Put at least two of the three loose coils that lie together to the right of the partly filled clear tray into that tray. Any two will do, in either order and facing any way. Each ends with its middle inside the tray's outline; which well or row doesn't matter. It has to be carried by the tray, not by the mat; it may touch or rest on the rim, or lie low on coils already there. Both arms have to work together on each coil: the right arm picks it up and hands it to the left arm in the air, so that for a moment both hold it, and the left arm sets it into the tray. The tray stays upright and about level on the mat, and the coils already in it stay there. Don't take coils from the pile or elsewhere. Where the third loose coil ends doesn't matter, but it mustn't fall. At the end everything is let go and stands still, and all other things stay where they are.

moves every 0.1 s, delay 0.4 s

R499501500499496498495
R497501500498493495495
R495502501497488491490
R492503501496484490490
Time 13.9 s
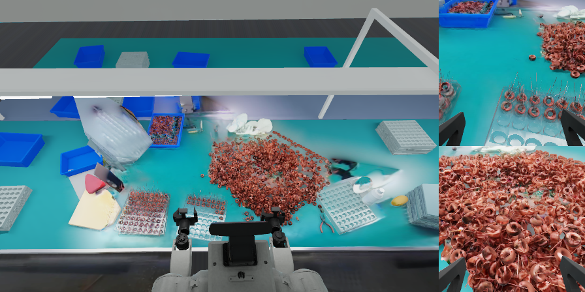C552 R579814378502537593600498499089e574803219 L454808376497531595600499503089e464804216

R492503502496483489490
R493504502496484488490
R490505502496483488490
R491504502495483489490
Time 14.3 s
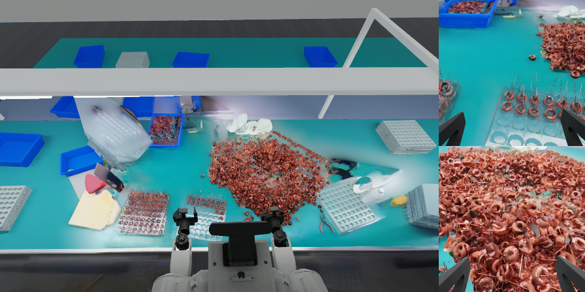C552 R577815378493540591599491511078e583803220 L454808376497531595600499503089e464804216

R493504503495484488490
R493503503496484488490
R491503502496483489490
R493503502496483489490
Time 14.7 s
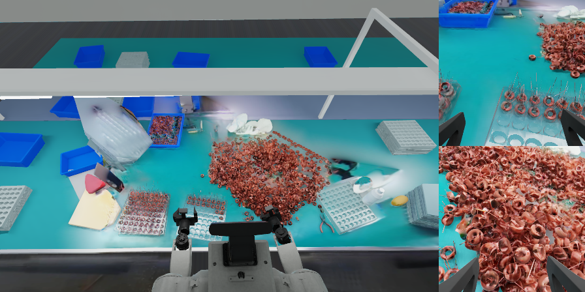C552 R572817379479547586591477535062e602801225 L454808376497531595600499503089e464804216

R494503503496484488491
R494503504497484488500
R494502504497484488500
R495503504496484488500
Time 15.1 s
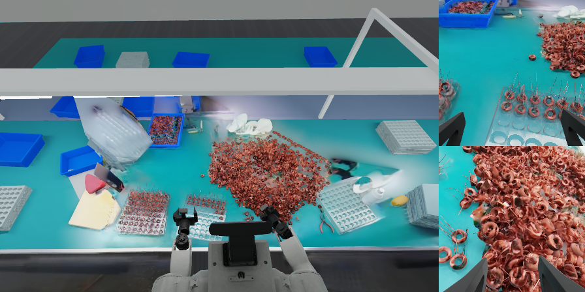C552 R568819379468556576576467556046e620797235 L454808376497531595600499503089e464804216

R494501505496484489500
R495501506497484489500
R495500506497484488500
R495501505497484488500
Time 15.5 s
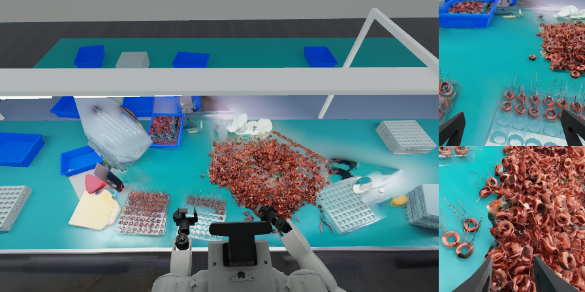C552 R564821379461566564555460574039e634791247 L454808376497531595600499503089e464804216

R495499507497484489500
R495499507497484489500
R494499508497484489500
R493499507497484489500
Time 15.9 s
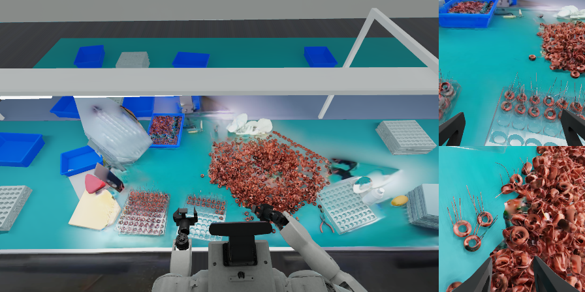C552 R560823379459576550529458586039e643784262 L454808376497531595600499503089e464804216

R493499507497484489500
R493499508497484489500
R493499508497484489500
R492499508497484490500
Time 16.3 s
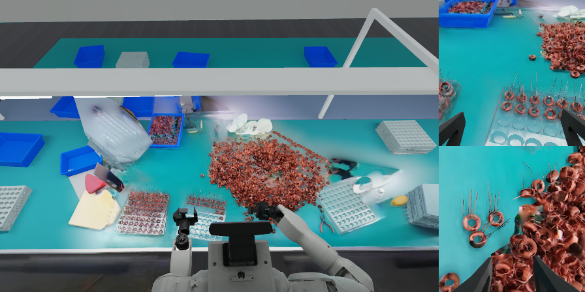C552 R556825379461585536502461592039e647780276 L454808376497531595600499503089e464804216

R490499507497484490500
R489499507497484490500
R488500506497484491500
R488500507497484491500
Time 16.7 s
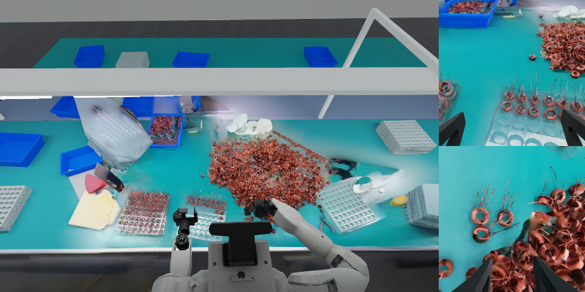C552 R554827380469592523474469591039e646777289 L454808376497531595600499503089e464804216

R489501506496484490500
R488500505496484490500
R489500505497484490500
R491502504497484490500
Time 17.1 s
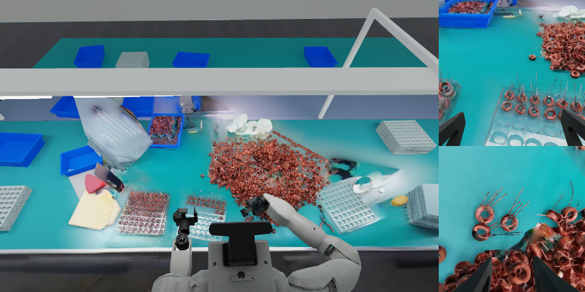C552 R551829381480597512449479583039e641777301 L454808376497531595600499503089e464804216

R494507503497488493500e492492523
R496510503498493495500e497491518
R500505503499496497500
R501503504
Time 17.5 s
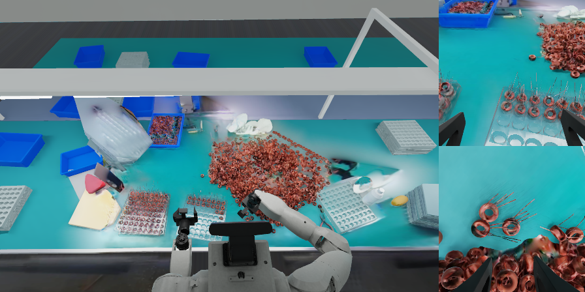C552 R547830382493600503429493570039e635777311 L454808376497531595600499503089e464804216

R499506500
R500508499e503494504
R499509499e504493505
R500503500
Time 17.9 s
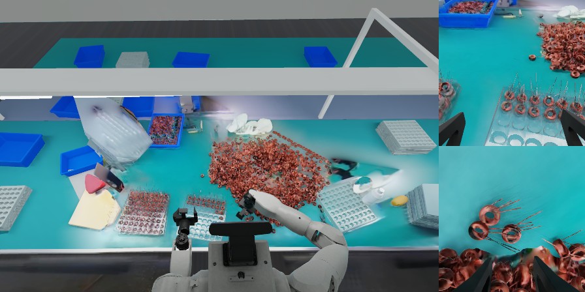C552 R546834382500600500422500562039e632775317 L454808376497531595600499503089e464804216

R502500503
R501503502
R501504500
R500503499e503496502
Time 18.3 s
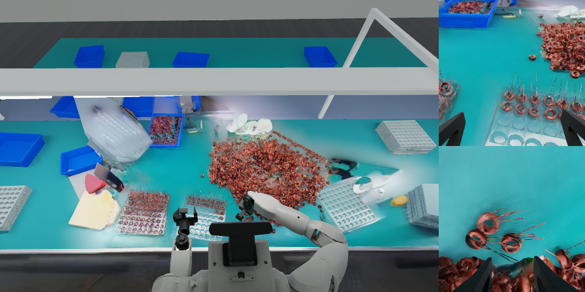C552 R545837381501600500421501561039e633774318 L454808376497531595600499503089e464804216

Re503496502
hold
hold
hold
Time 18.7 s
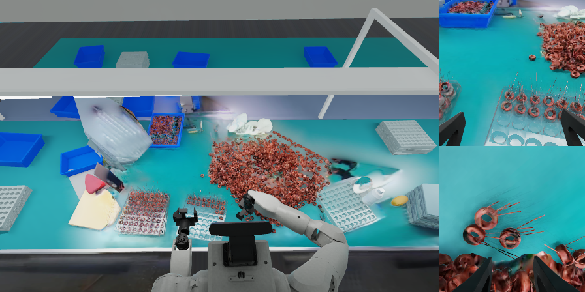C552 R546838382500600500421500562039e633773318 L454808376497531595600499503089e464804216

hold
hold
hold
R503502500
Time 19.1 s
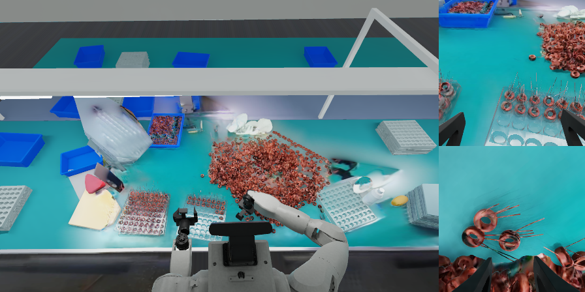C552 R546838382501600500421500561039e633772319 L454808376497531595600499503089e464804216

R505503500
R505508501
R503512501
R500515499
R499515498e500499501
R498511498e500498502
R499507500
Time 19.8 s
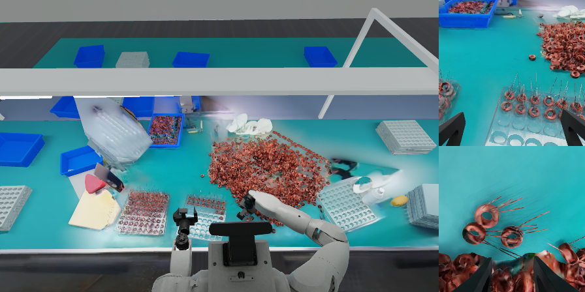C552 R548839383500600501422500562039e634772319 L454808376497531595600499503089e464804216

R499503504
R498505503
R497506500
R497506500500499501495
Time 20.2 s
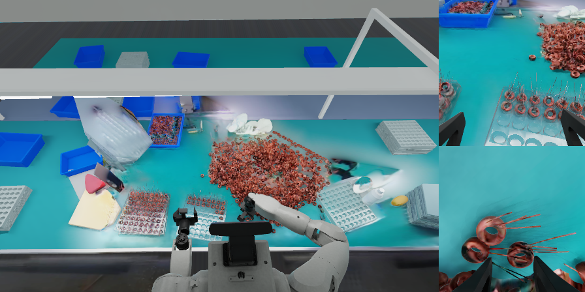C552 R549845381501600499421501562039e634772318 L454808376497531595600499503089e464804216

R497507500501499501495
R498506499500500500490
R498505499500500500490
R498503499500499500490
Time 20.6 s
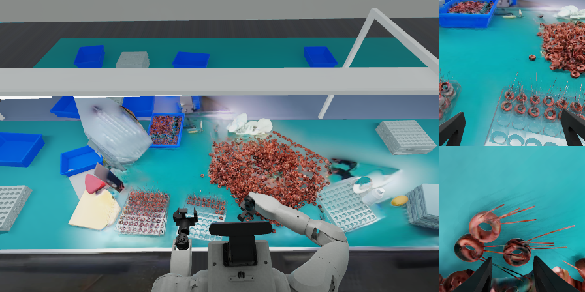C552 R549846383500600500422500563038e633773318 L454808376497531595600499503089e464804216

R498502499500499500490
R498502499500500500490
R498502499500499500490
R499502499500499500495
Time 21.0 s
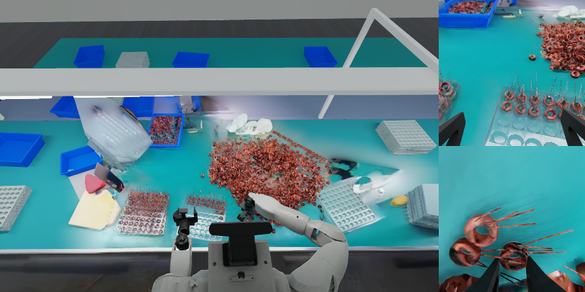C552 R548848383500600500422500563024e633773318 L454808376497531595600499503089e464804216

R499502499500500500495
R499502499500500500495
R499502499500500500505
R499501499
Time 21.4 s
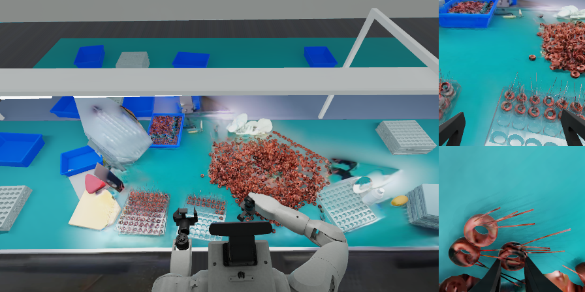C552 R548848383500600500422500562022e633773318 L454808376497531595600499503089e464804216

R499501499
R499501499
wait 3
R499495499 L504501500500503496495
R499490499 L508501500500506493495
R498476500499499503500 L514502499499509489490
R498464501498499505500 L518503498499511486490
R494462503496499510500 L523503498499513485490
R490464507496499515500 L523504498499513486490e489501504
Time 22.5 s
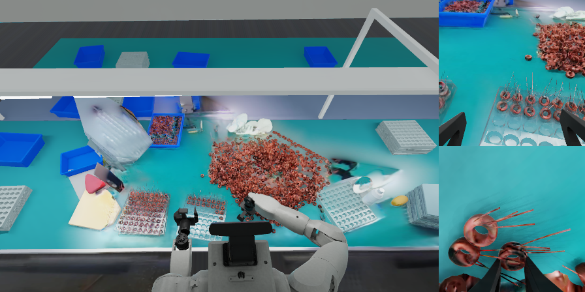C552 R548847383500600500422500562022e633773318 L456808376502531595600494500086e463804216

R485470505494498517500 L522503499500512486490
R483476501493497517500 L522503500500512485490
R481478500493497518500 L523504500499512485490
R481479500493498518500 L523503500499512485490
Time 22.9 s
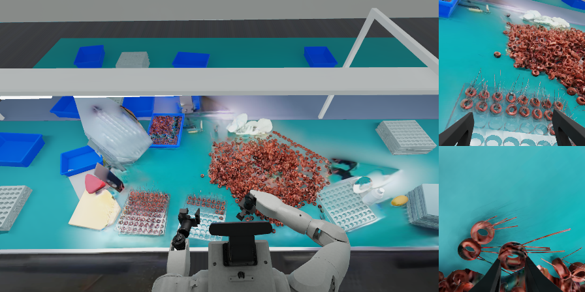C552 R543838381488599495421494560022e635772318 L465809375524529593595474483071e461804217

R480478500493498518500 L523502500500513486490
R479478501493497518500 L523503500500513486492
R478477501493497518500 L524503500499513485500
R478477501493498518500 L524503500499512485500
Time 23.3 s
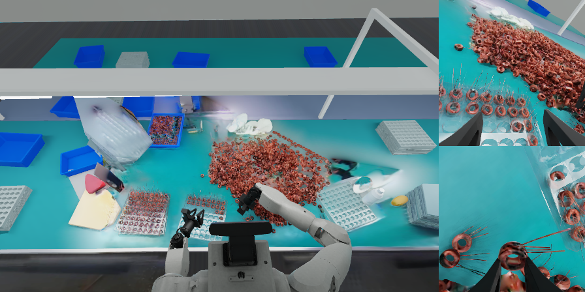C552 R535828381463592483422479559022e635771318 L475811374546521586582454467054e458805219

R478477501493497519500 L524503500499512485500
R479477501494497518500 L524503500499513485500
R481480501494497518500 L524503500499513485500
R483480501493497519500 L523502501500512486500
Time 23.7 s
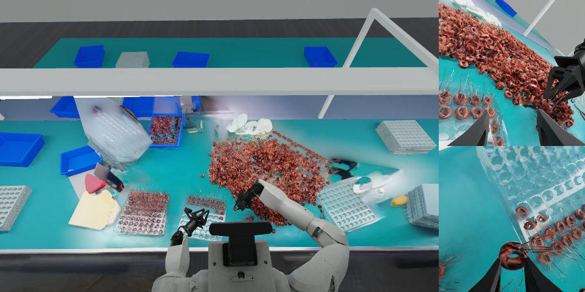C552 R526821380442576472427466559022e633774318 L485812374565508576563438453045e456806224

R490486502493497518500 L523501502500512485500
R496492501494497516500 L522501503499512486500
R501496501496498510500e491510495 L513501504499507492500
R502497501497499508500e492510495 L509498506500505495500
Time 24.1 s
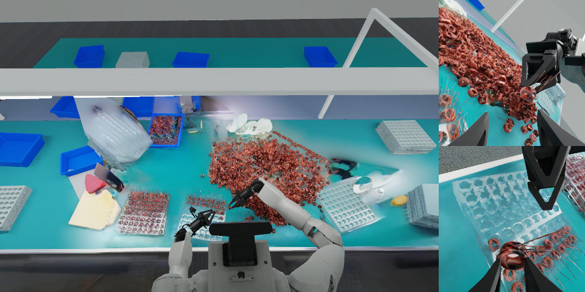C552 R517813380425554462436454561022e628777318 L495813373578492562537426444045e455808231

R501495501497499509500 L510495505500505494500
R501496500498498508500 L510499506500504495500
R503497502499499504500 L510496505500502497500
R503495503 L507496505
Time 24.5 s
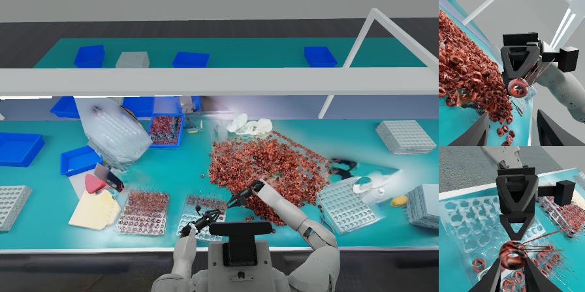C552 R514811380417535456444447564022e624781317 L503813373584479551517422440045e456810238

R503494503 L507497504
R502494503 L507497504
R502494502 L506496504
R502495502e497503498 L505497503
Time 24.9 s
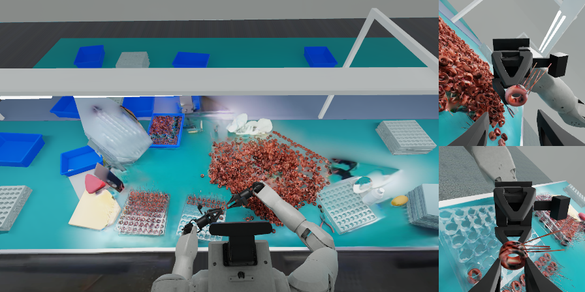C552 R514811379415526454448445566022e622784316 L506813375585475547510421440045e456811242

R501497501e497503498 L504498502
L502499501
R499503497
hold
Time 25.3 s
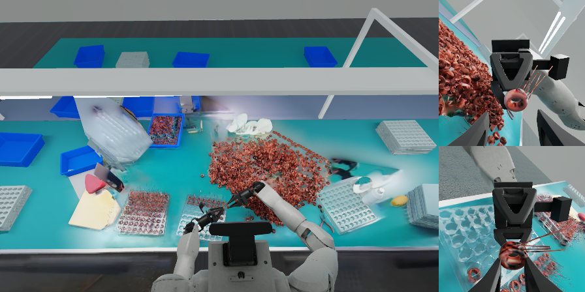C552 R514810380415526454448445565022e622784316 L508811376584474547510421440045e458811243

hold
hold
hold
hold
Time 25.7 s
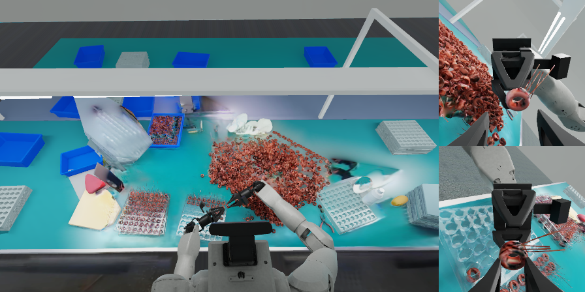C552 R514810380415526454447445565022e621784316 L509811376584474547509421440045e458811243

hold
hold
hold
L503497500
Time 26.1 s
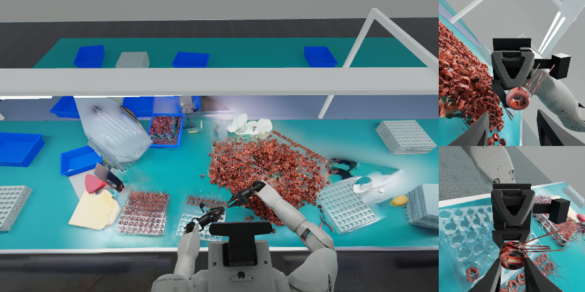C552 R515810380415526454448445565022e621784316 L509811377584474547509421440045e458811243

L505494499
L508493501
L510494503
L509497504
L507496504
L506497504
L506498503
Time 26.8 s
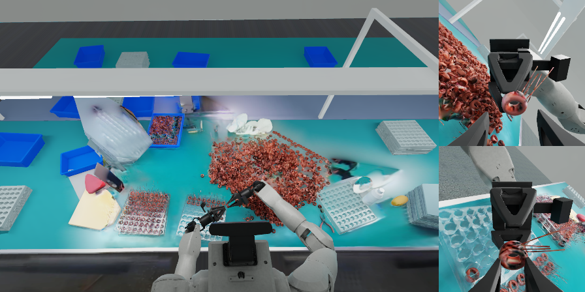C552 R514810380415526454448445565022e621784316 L511810377584474547509421440045e460811244

L506498503
L504498502501500500495
L503499502500500500495
L502499501500500500490
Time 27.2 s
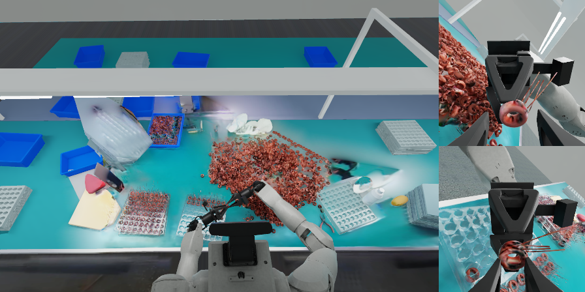C552 R514810380415526454448445565022e621784316 L514808379584474547509421440045e461812245

L501499500500500500490
L500500500500500500490
L500500500500500500490
L500500500500500500490
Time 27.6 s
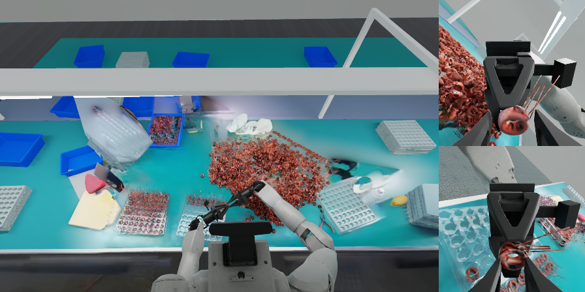C552 R514810380415526454448445565022e621784316 L516808379585474547509421439038e462812246

L500500500500500500490
L499500500500500500495
R500500500500500500518 L500500500500500500495
R500500500500500500518 L500500500500500500495
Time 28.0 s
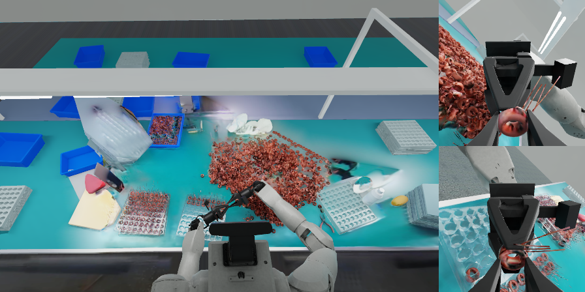C552 R514810380415526454448445565022e621784316 L516808380585474547509421440025e463812246

R500500500500500500512 L499500500500500500505
hold
hold
hold
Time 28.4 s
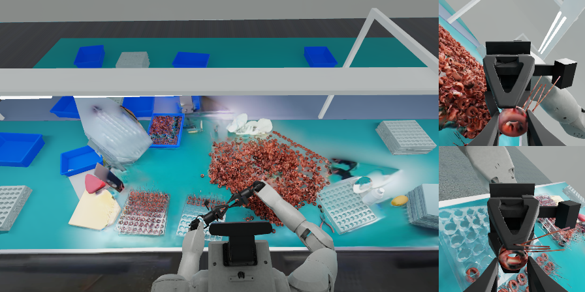C552 R514810380415526454448445565032e621784316 L516808380585474547509421440024e463812246

hold
R502499501 L498500499
R505499502 L497501498
R515498507501501497500 L491504495500499502500
R523496511501502495500 L485507492500498504500
R528501508502505488500 L480514491498494511500
R527505506503507483500 L479519492496491516500
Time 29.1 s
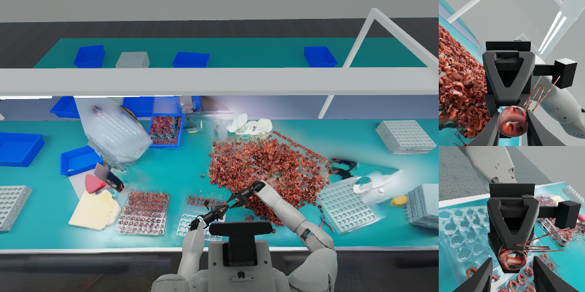C552 R515810380415526454448445565038e622784315 L516808380585474547509421440024e462812246

R522509498504507481500 L481519490496491517500
R519512495503508481500 L482519490496492517500
R517512493503508482500 L481519491496492517500
R517516492503507482500 L480518492497491517500
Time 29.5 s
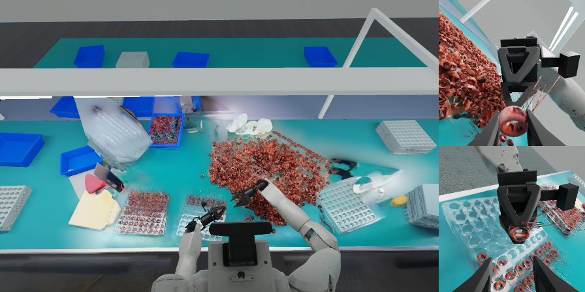C552 R521810382417536458445450567038e626781315 L510811378584484552521421442024e460811242

R517517491502507481500 L481519491497491517500
R517516491502508481500 L481519491496491517500
R517514492503508482500e510495491 L481519491496491517500
R517513493503507482500e508496493 L480518492497491517500e495494483
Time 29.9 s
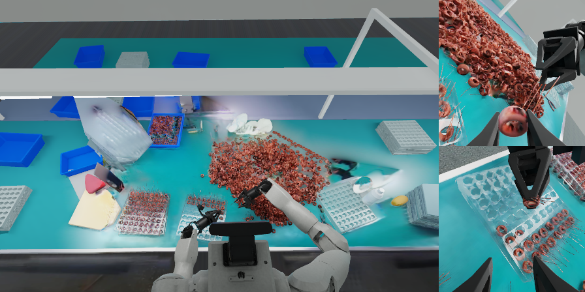C552 R528814382425559470441461570038e635776312 L503819376577508563548427451024e458809233

R516515491502507482500 L482519492497491516500e497494484
R516514492503507481500 L483522492496491517500
R516514492503507481500 L490520494496491517500
R516511494503507482500 L497517496497491516500
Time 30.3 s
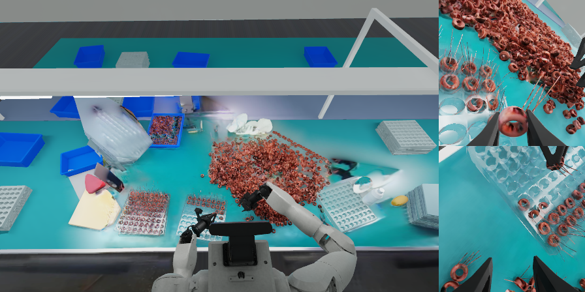C552 R534820379441578481441473576038e639774309 L494827373562531572571440464024e458807226

R516511495503507482500 L501511497497492514500
R517511495503508482500 L501508498497493513500
R514511496503508482500 L501503499498496507500
R512510497503507482500
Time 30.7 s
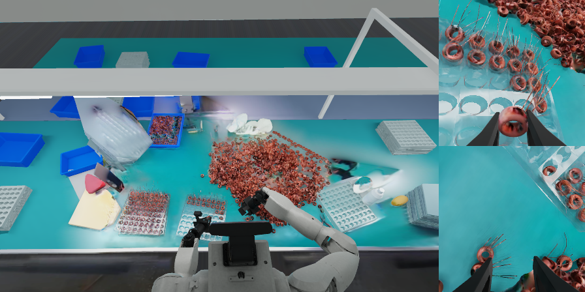C552 R541827376462592490444486581038e641773308 L487836371541549577589459478024e459805221

R506510500503505486500 Le493500500
R499509502502503491500 Le491500500
R499506502501502494500 L497499500
R501506502500501497500
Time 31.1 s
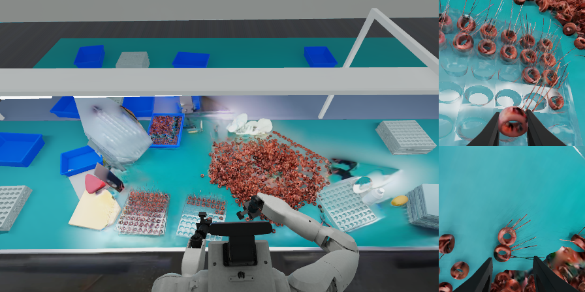C552 R548833373488599497451496587038e641772310 L488839371528557577595472487024e464805220

R501506502
R502508502e502495504
R501509501e502495504
R502504502
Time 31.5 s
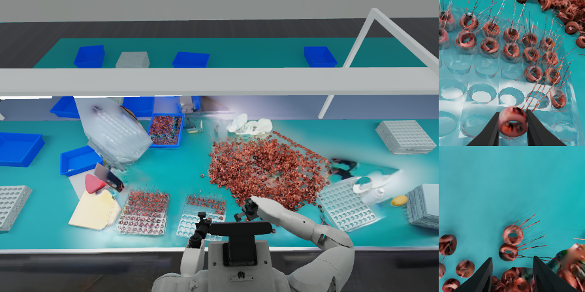C552 R548836372500600500454500589038e638773313 L487840370527558577595472487024e462805220

R502502505
R502503504
R502503502 Le494500500
R501502501 Le494500500
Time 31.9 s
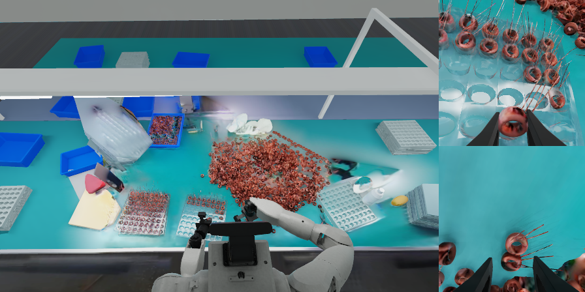C552 R548840372501600499454501589038e638772313 L487840370527558577595472487024e462805220

hold
hold
hold
hold
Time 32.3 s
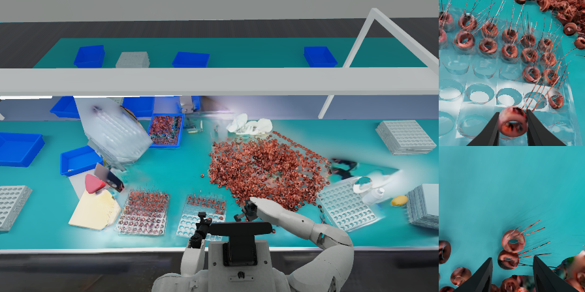C552 R549840373501600500454501589038e638772314 L487840370528557577595471488024e462805220

R500502501 L501503500
R498504500 L502506500
R498509500 L501507500
R498513500 L502508499
R500517497 L502505500500500501514
R500519496 L501503500500500501509
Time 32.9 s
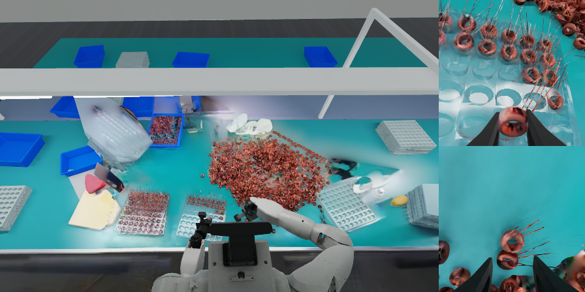C552 R549841373501600500455500589038e638772314 L487839371528557577595471487025e461805220

R500515497500500500495 L500501500500500500505
R500511498500500500495 L500501499
R501506498500500500490 L499492497
R500503499500500500490 L498484495
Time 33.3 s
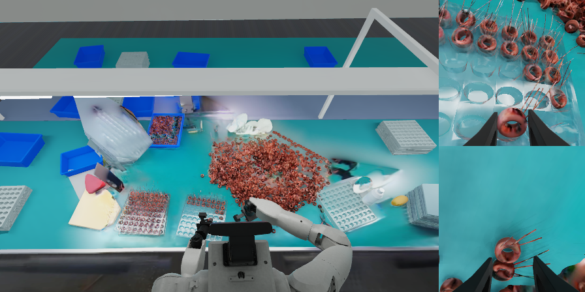C552 R548845374500600500455500589038e636774313 L488841371527557577595472487031e461805220

R501502499500500500490 L498479493
R500501499500500500490 L498483492
R500501499500500500495 L498489492e491497495
R501502499500500500495 L498491494e490498497
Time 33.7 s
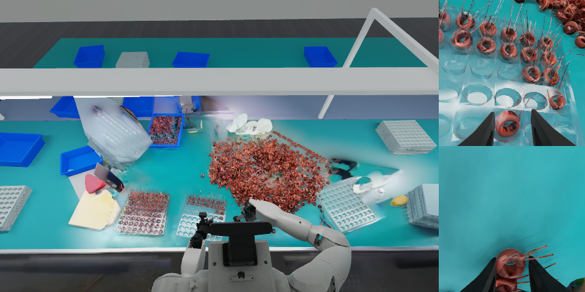C552 R548849373500600501455499590028e636775312 L488839371527557578595472487034e461805220

R501501499500500500495 L497493495
R500501500500500500505 L499494496
L500495496
L500495495
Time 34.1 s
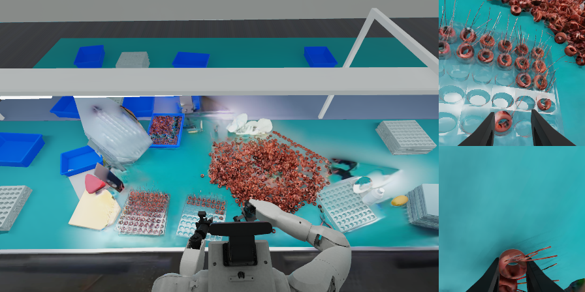C552 R548849373500600501455499590024e636775312 L487832369527556578595472487034e460804219

L499494495
L500496496e491499498
L500499497e491499499
L499501498
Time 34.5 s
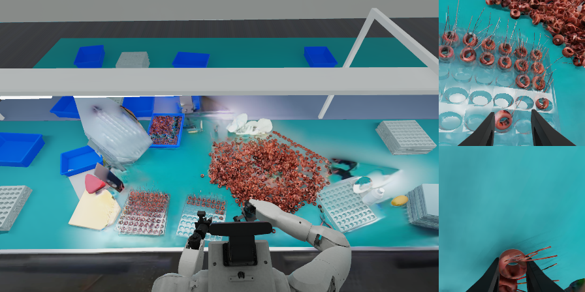C552 R548849373500600501455499590024e636775312 L487829368527556578595472487034e458804218

hold
hold
hold
R500495500 L502499500500502496510
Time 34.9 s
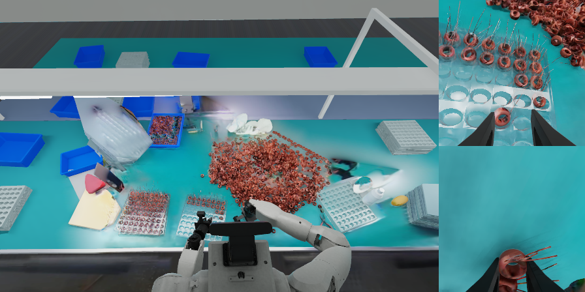C552 R548849373500600501455499590024e636775312 L486828367527557578595472488034e456804218

R500489499 L503498500501504492510
R499476500500499502500 L505496502503506488506
R497464501499498504500 L504496503503508485500
R493463505498496511500 L507496503503509484500e477500508
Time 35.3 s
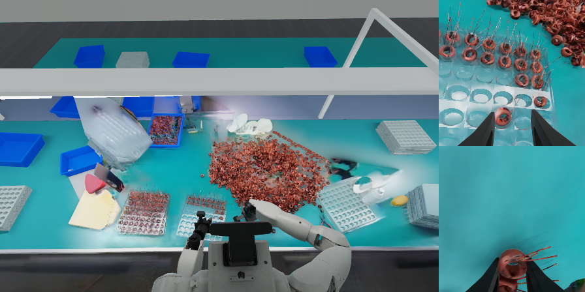C552 R548849373500600501455499590025e636775312 L487827367528557577595471487035e456804218

R488465512499494516500 L506495505503509484500e478501510
R485473509498493517500 L506493506504509484500
R483480503497492517500 L505493507504508484500
R481483501496492518500 L508493505504508484500
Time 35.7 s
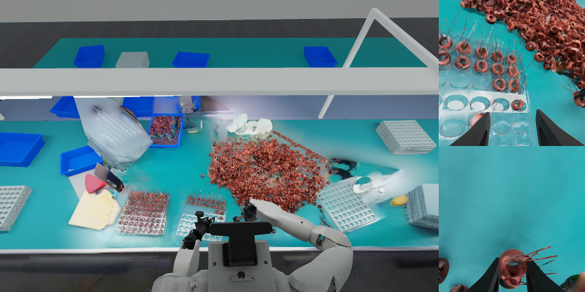C552 R545842371494600498452499588025e637774312 L491825367547546576585453476042e452804218

R482482503496493518500 L507494506503509484500
R482479507497493518500 L507494506503509484500
R481478507498493518500 L507493507504508484500
R478479506498493518500 L507492507504508484500
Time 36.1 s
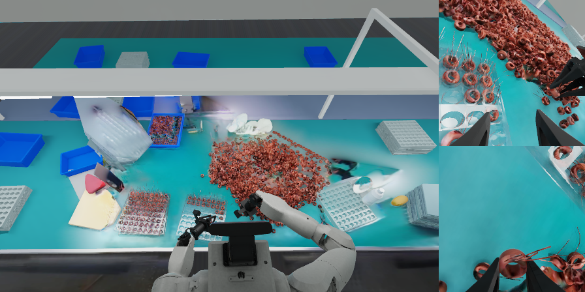C552 R538831375470595493445489582025e639772311 L494822369565527571567436462043e446804223

R478480504497492518500 L508493506503509484500
R479479505497492518500 L507493506503509484500
R479478507497492518500 L507493507504509483500
R480479507498493517500 L509494508503507486500
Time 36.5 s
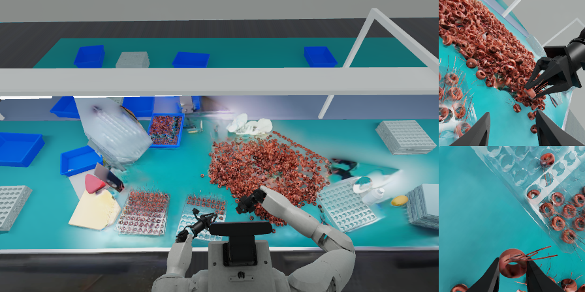C552 R531824377447584484441477577025e638774311 L497818370578505562544425450043e444806229

R482481506498493515500 L509495509502505490500
R488485503498495511500 L506494506502503494500
R489487503498495511500e486509503 L509495506501501497500
R491487503499494512500 L509496506
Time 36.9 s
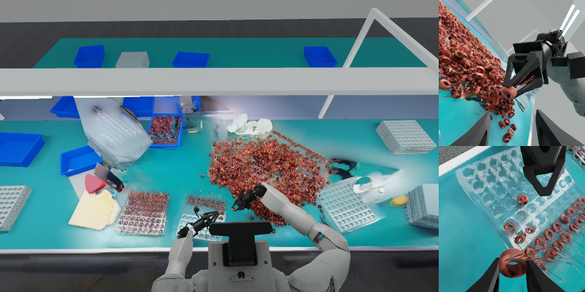C552 R522817378430566474440465572025e633777312 L501815371585482550518421442043e443808237

R491490503499495511500 L510497505
R494493500499495510500 L508497505
R497494499498495509500 L507498505
R500496500498495509500 L507498505
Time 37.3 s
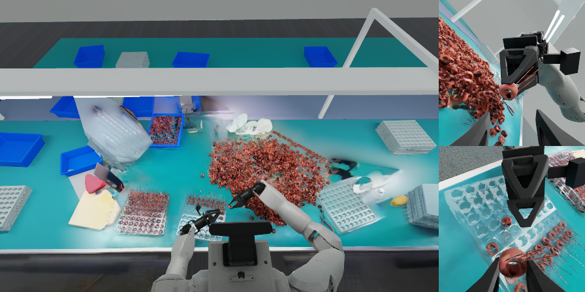C552 R517812380421551466442457569025e628780314 L504813374585475546510421439043e445810242

R500495502499496509500 L507498504
R500494502499496509500 L506498504
R500495500499495509500 L505499504
R500496501500497505500 L503500503
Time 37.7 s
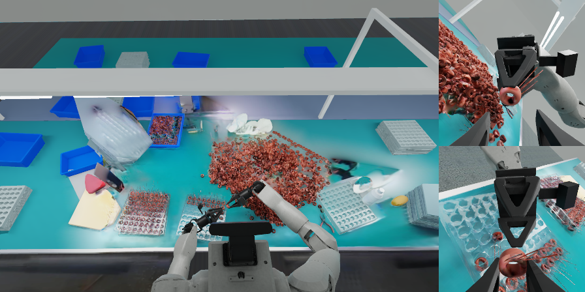C552 R514811379417538459444451567025e624783315 L507812375585474547509421439043e447810243

R500496502 L502501502
R501495501
R501494501
R501495501
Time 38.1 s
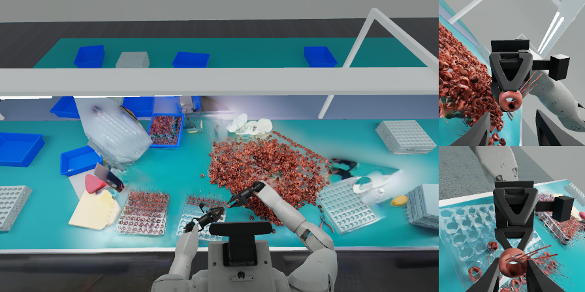C552 R514811380415527454447446565025e621785315 L509811377584474547509421439043e448810244

R501496501
R501498500
hold
hold
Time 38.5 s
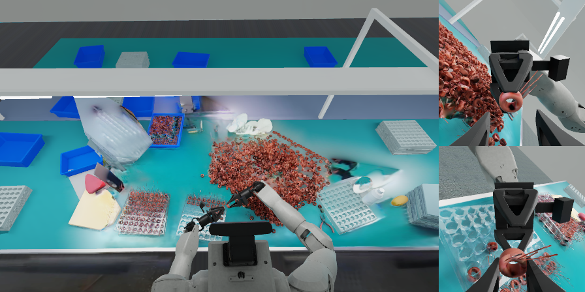C552 R514811380415526454447445565025e621785315 L509811377584474547509421439043e448811245

hold
hold
L502500500
L505500500
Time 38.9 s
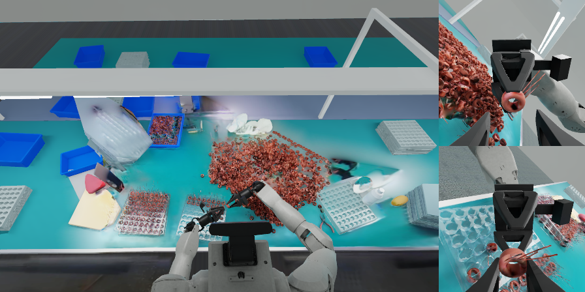C552 R514810379416527454447445565025e621785315 L509811377584474547509421439043e448811245

L509498502
L510497504
L509496505
L507496504
L506497503
L506498503
L506498503
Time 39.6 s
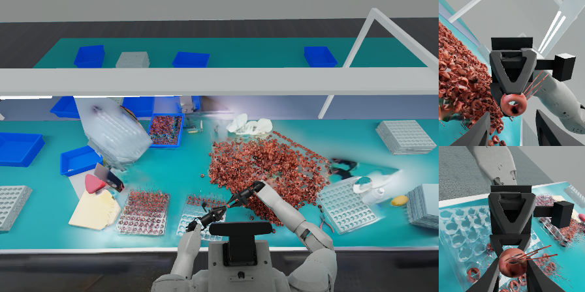C552 R514810379416527454447445565025e621785315 L513811378585474547509421439043e450811246

L504498503500500500495
L503498502500500500495
L501499501500500500490
L501500500500500500490
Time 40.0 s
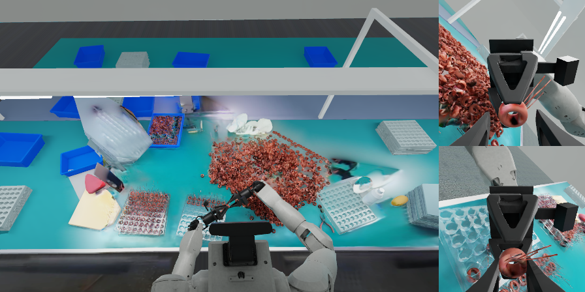C552 R514810379416527453447445565025e621785315 L515810379584474547509421439043e452811247

L500500500500500500490
L500500500500500500490
L500500500500500500490
L500500500500500500490
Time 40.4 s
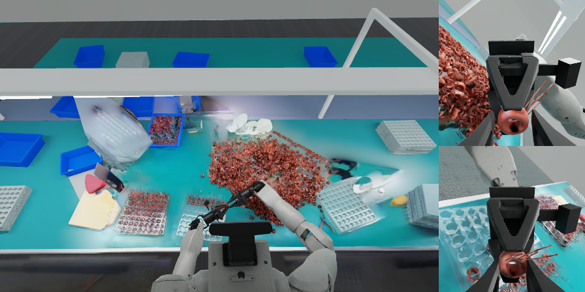C552 R514810379416527453447445565025e621785315 L516809380584474547509421439032e453811248

L500500500500500500495
R500500500500500500515 L500500500500500500495
R500500500500500500515 L500500500500500500495
R500500500500500500511 L500500500500500500505
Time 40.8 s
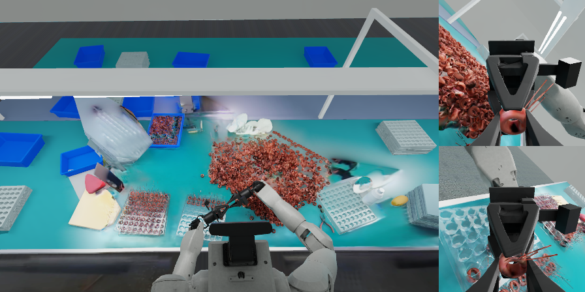C552 R514810379416527453447445565025e621785315 L516809380584474547509421439022e453811248

hold
hold
hold
hold
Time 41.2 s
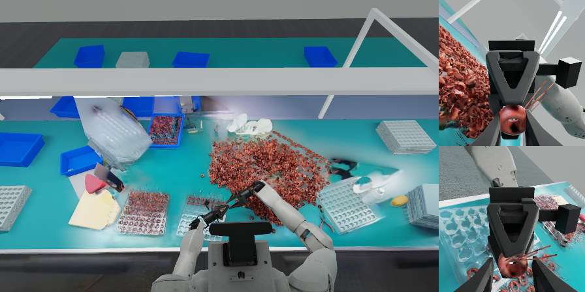C552 R514810379416527453447445565038e621785315 L516809380584474547509421439021e453811248

R502500501 L498500499
R503499502 L497501499
R512496506 L491503496499499501500
R519494510 L485506493499499503500
R526489515 L477511492498496509500
R527484515 L472517493497492514500
R523477513 L470518492497491516500
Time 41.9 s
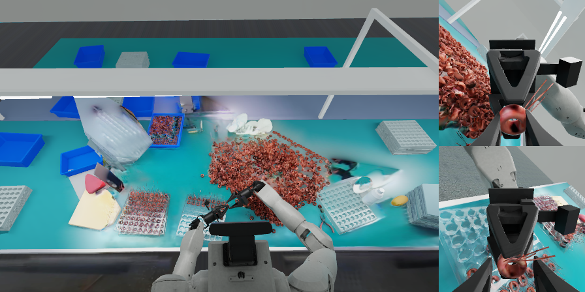C552 R515809379416526453447445564039e621784316 L516809380585474547509421439021e452811247

R520473511 L471518491496492516500
R514477507 L470518493496492516500
R511482506 L469518494496492516500
R506492502e510489504 L469518494497492516500
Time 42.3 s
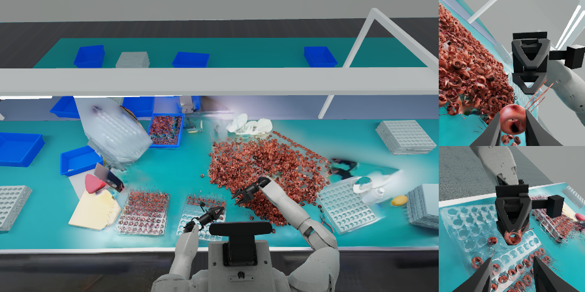C552 R523804384416526453447445565039e624781317 L507814379583488554526422443021e448810242

R503499500e508490503 L470518493497492516500
L470518493496492516500
L470518493496491516500
L471517493497492515500
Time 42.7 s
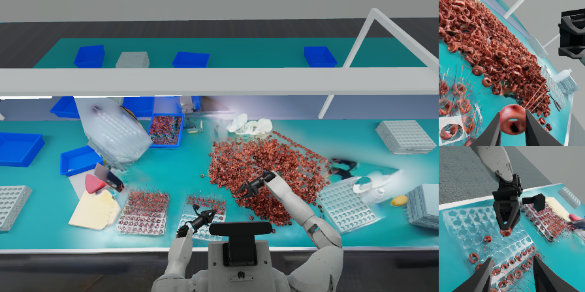C552 R528795388415526454448445565039e628777319 L495821377576510564550427453021e443808234

L476516493497493513500
L482513495497495510500
Re505494502 L486511496498496509500
Re505493503 L489509497498496509500
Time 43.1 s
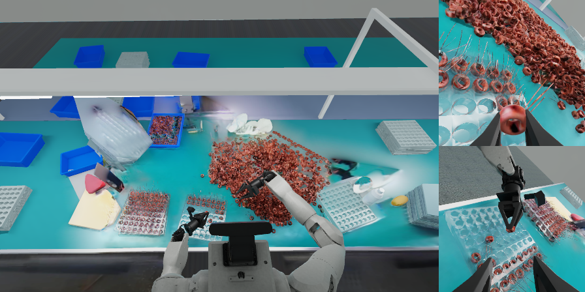C552 R529795388416527453447445564039e630775320 L483828376562530572571439464021e441805228

L490510497498496508500
R500498501 L493508497499497506500
L496505498499498504500
L498505498499497505500
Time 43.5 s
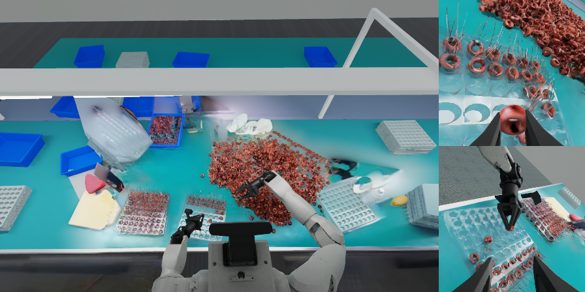C552 R529795387416526453447445565039e630774320 L475834374551542575582450473021e440804225

L499506498498495508500
L501507497498495509500
L503504497499497506500
L501504498499497506500
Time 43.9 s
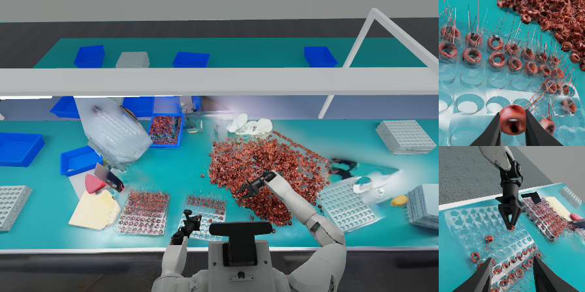C552 R529795388416527454447445565039e631773320 L471837374542548577588458478021e440804224

L499504498498496507500
L500502499499497504500
Re503496502 L503499499
Re503496502
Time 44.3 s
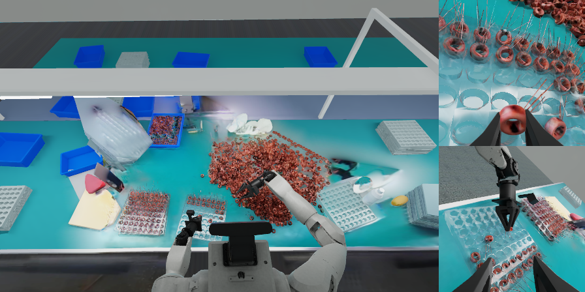C552 R529795388416527454447445565039e631773321 L472839374532554578593467484021e444804224

R501499501
hold
hold
hold
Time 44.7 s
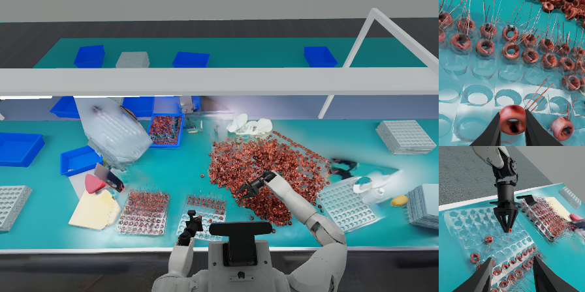C552 R529795387416526453447445565039e631772321 L471840374527557578595472488021e446805223

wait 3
L500502499
L500505498
L500506497
L500507497
L500505498499500500514
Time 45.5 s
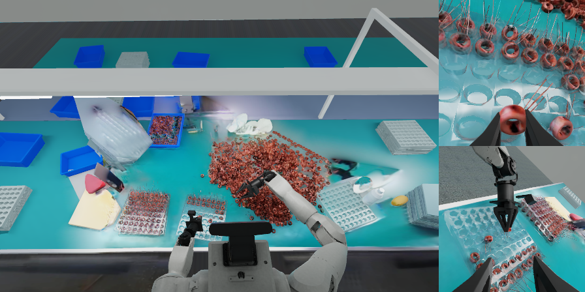C552 R529795388416527454447445565039e631772321 L472840374527557578595472488021e446805223

L500502500499500500512
L500501500500500500508
hold
hold
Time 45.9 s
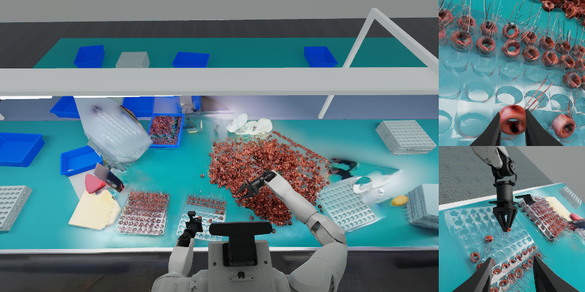C552 R529795388416527454447445565039e632772321 L471841373526556578595472488023e446804222

hold
L500500500
L500499500
L499490497
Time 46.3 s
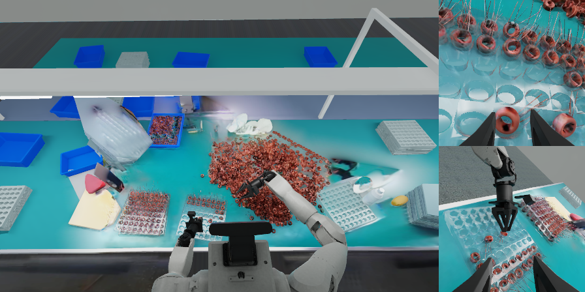C552 R529795388416527454447445565039e632772321 L471842373526557578595472488032e446804222

L499481495
L498471492
L495467491
L496474493e490495494
L499484494e488496497
L498494497
L499499498
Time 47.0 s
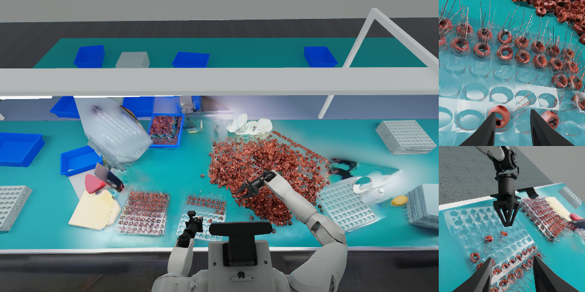C552 R529795388416527454447445565039e632772321 L472834371527557578595472488032e445804220

hold
hold
hold
hold
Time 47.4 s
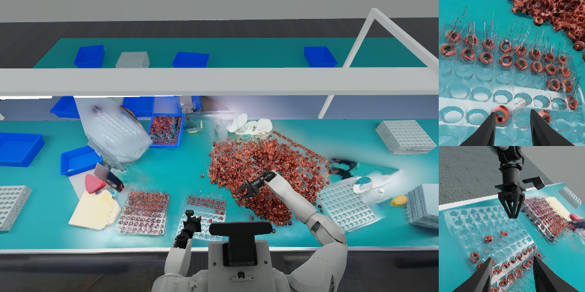C552 R529795388416527454447445565039e632772321 L470828369526556578595472488032e442802219

hold
hold
hold
hold
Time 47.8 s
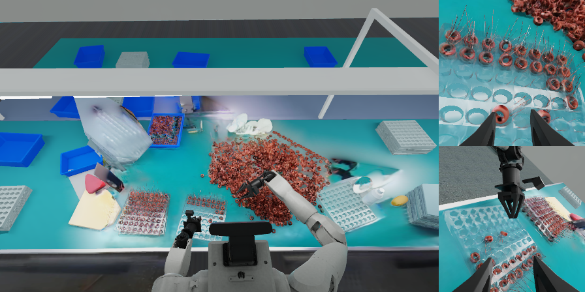C552 R529795388416527454447445565039e632772321 L470828369526556578595472488032e442802219

hold
hold
hold
hold
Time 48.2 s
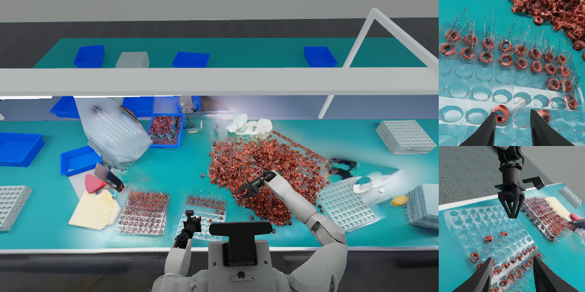C552 R529795388416527454447445565039e632772321 L470828369526556578595472488032e442802219

done
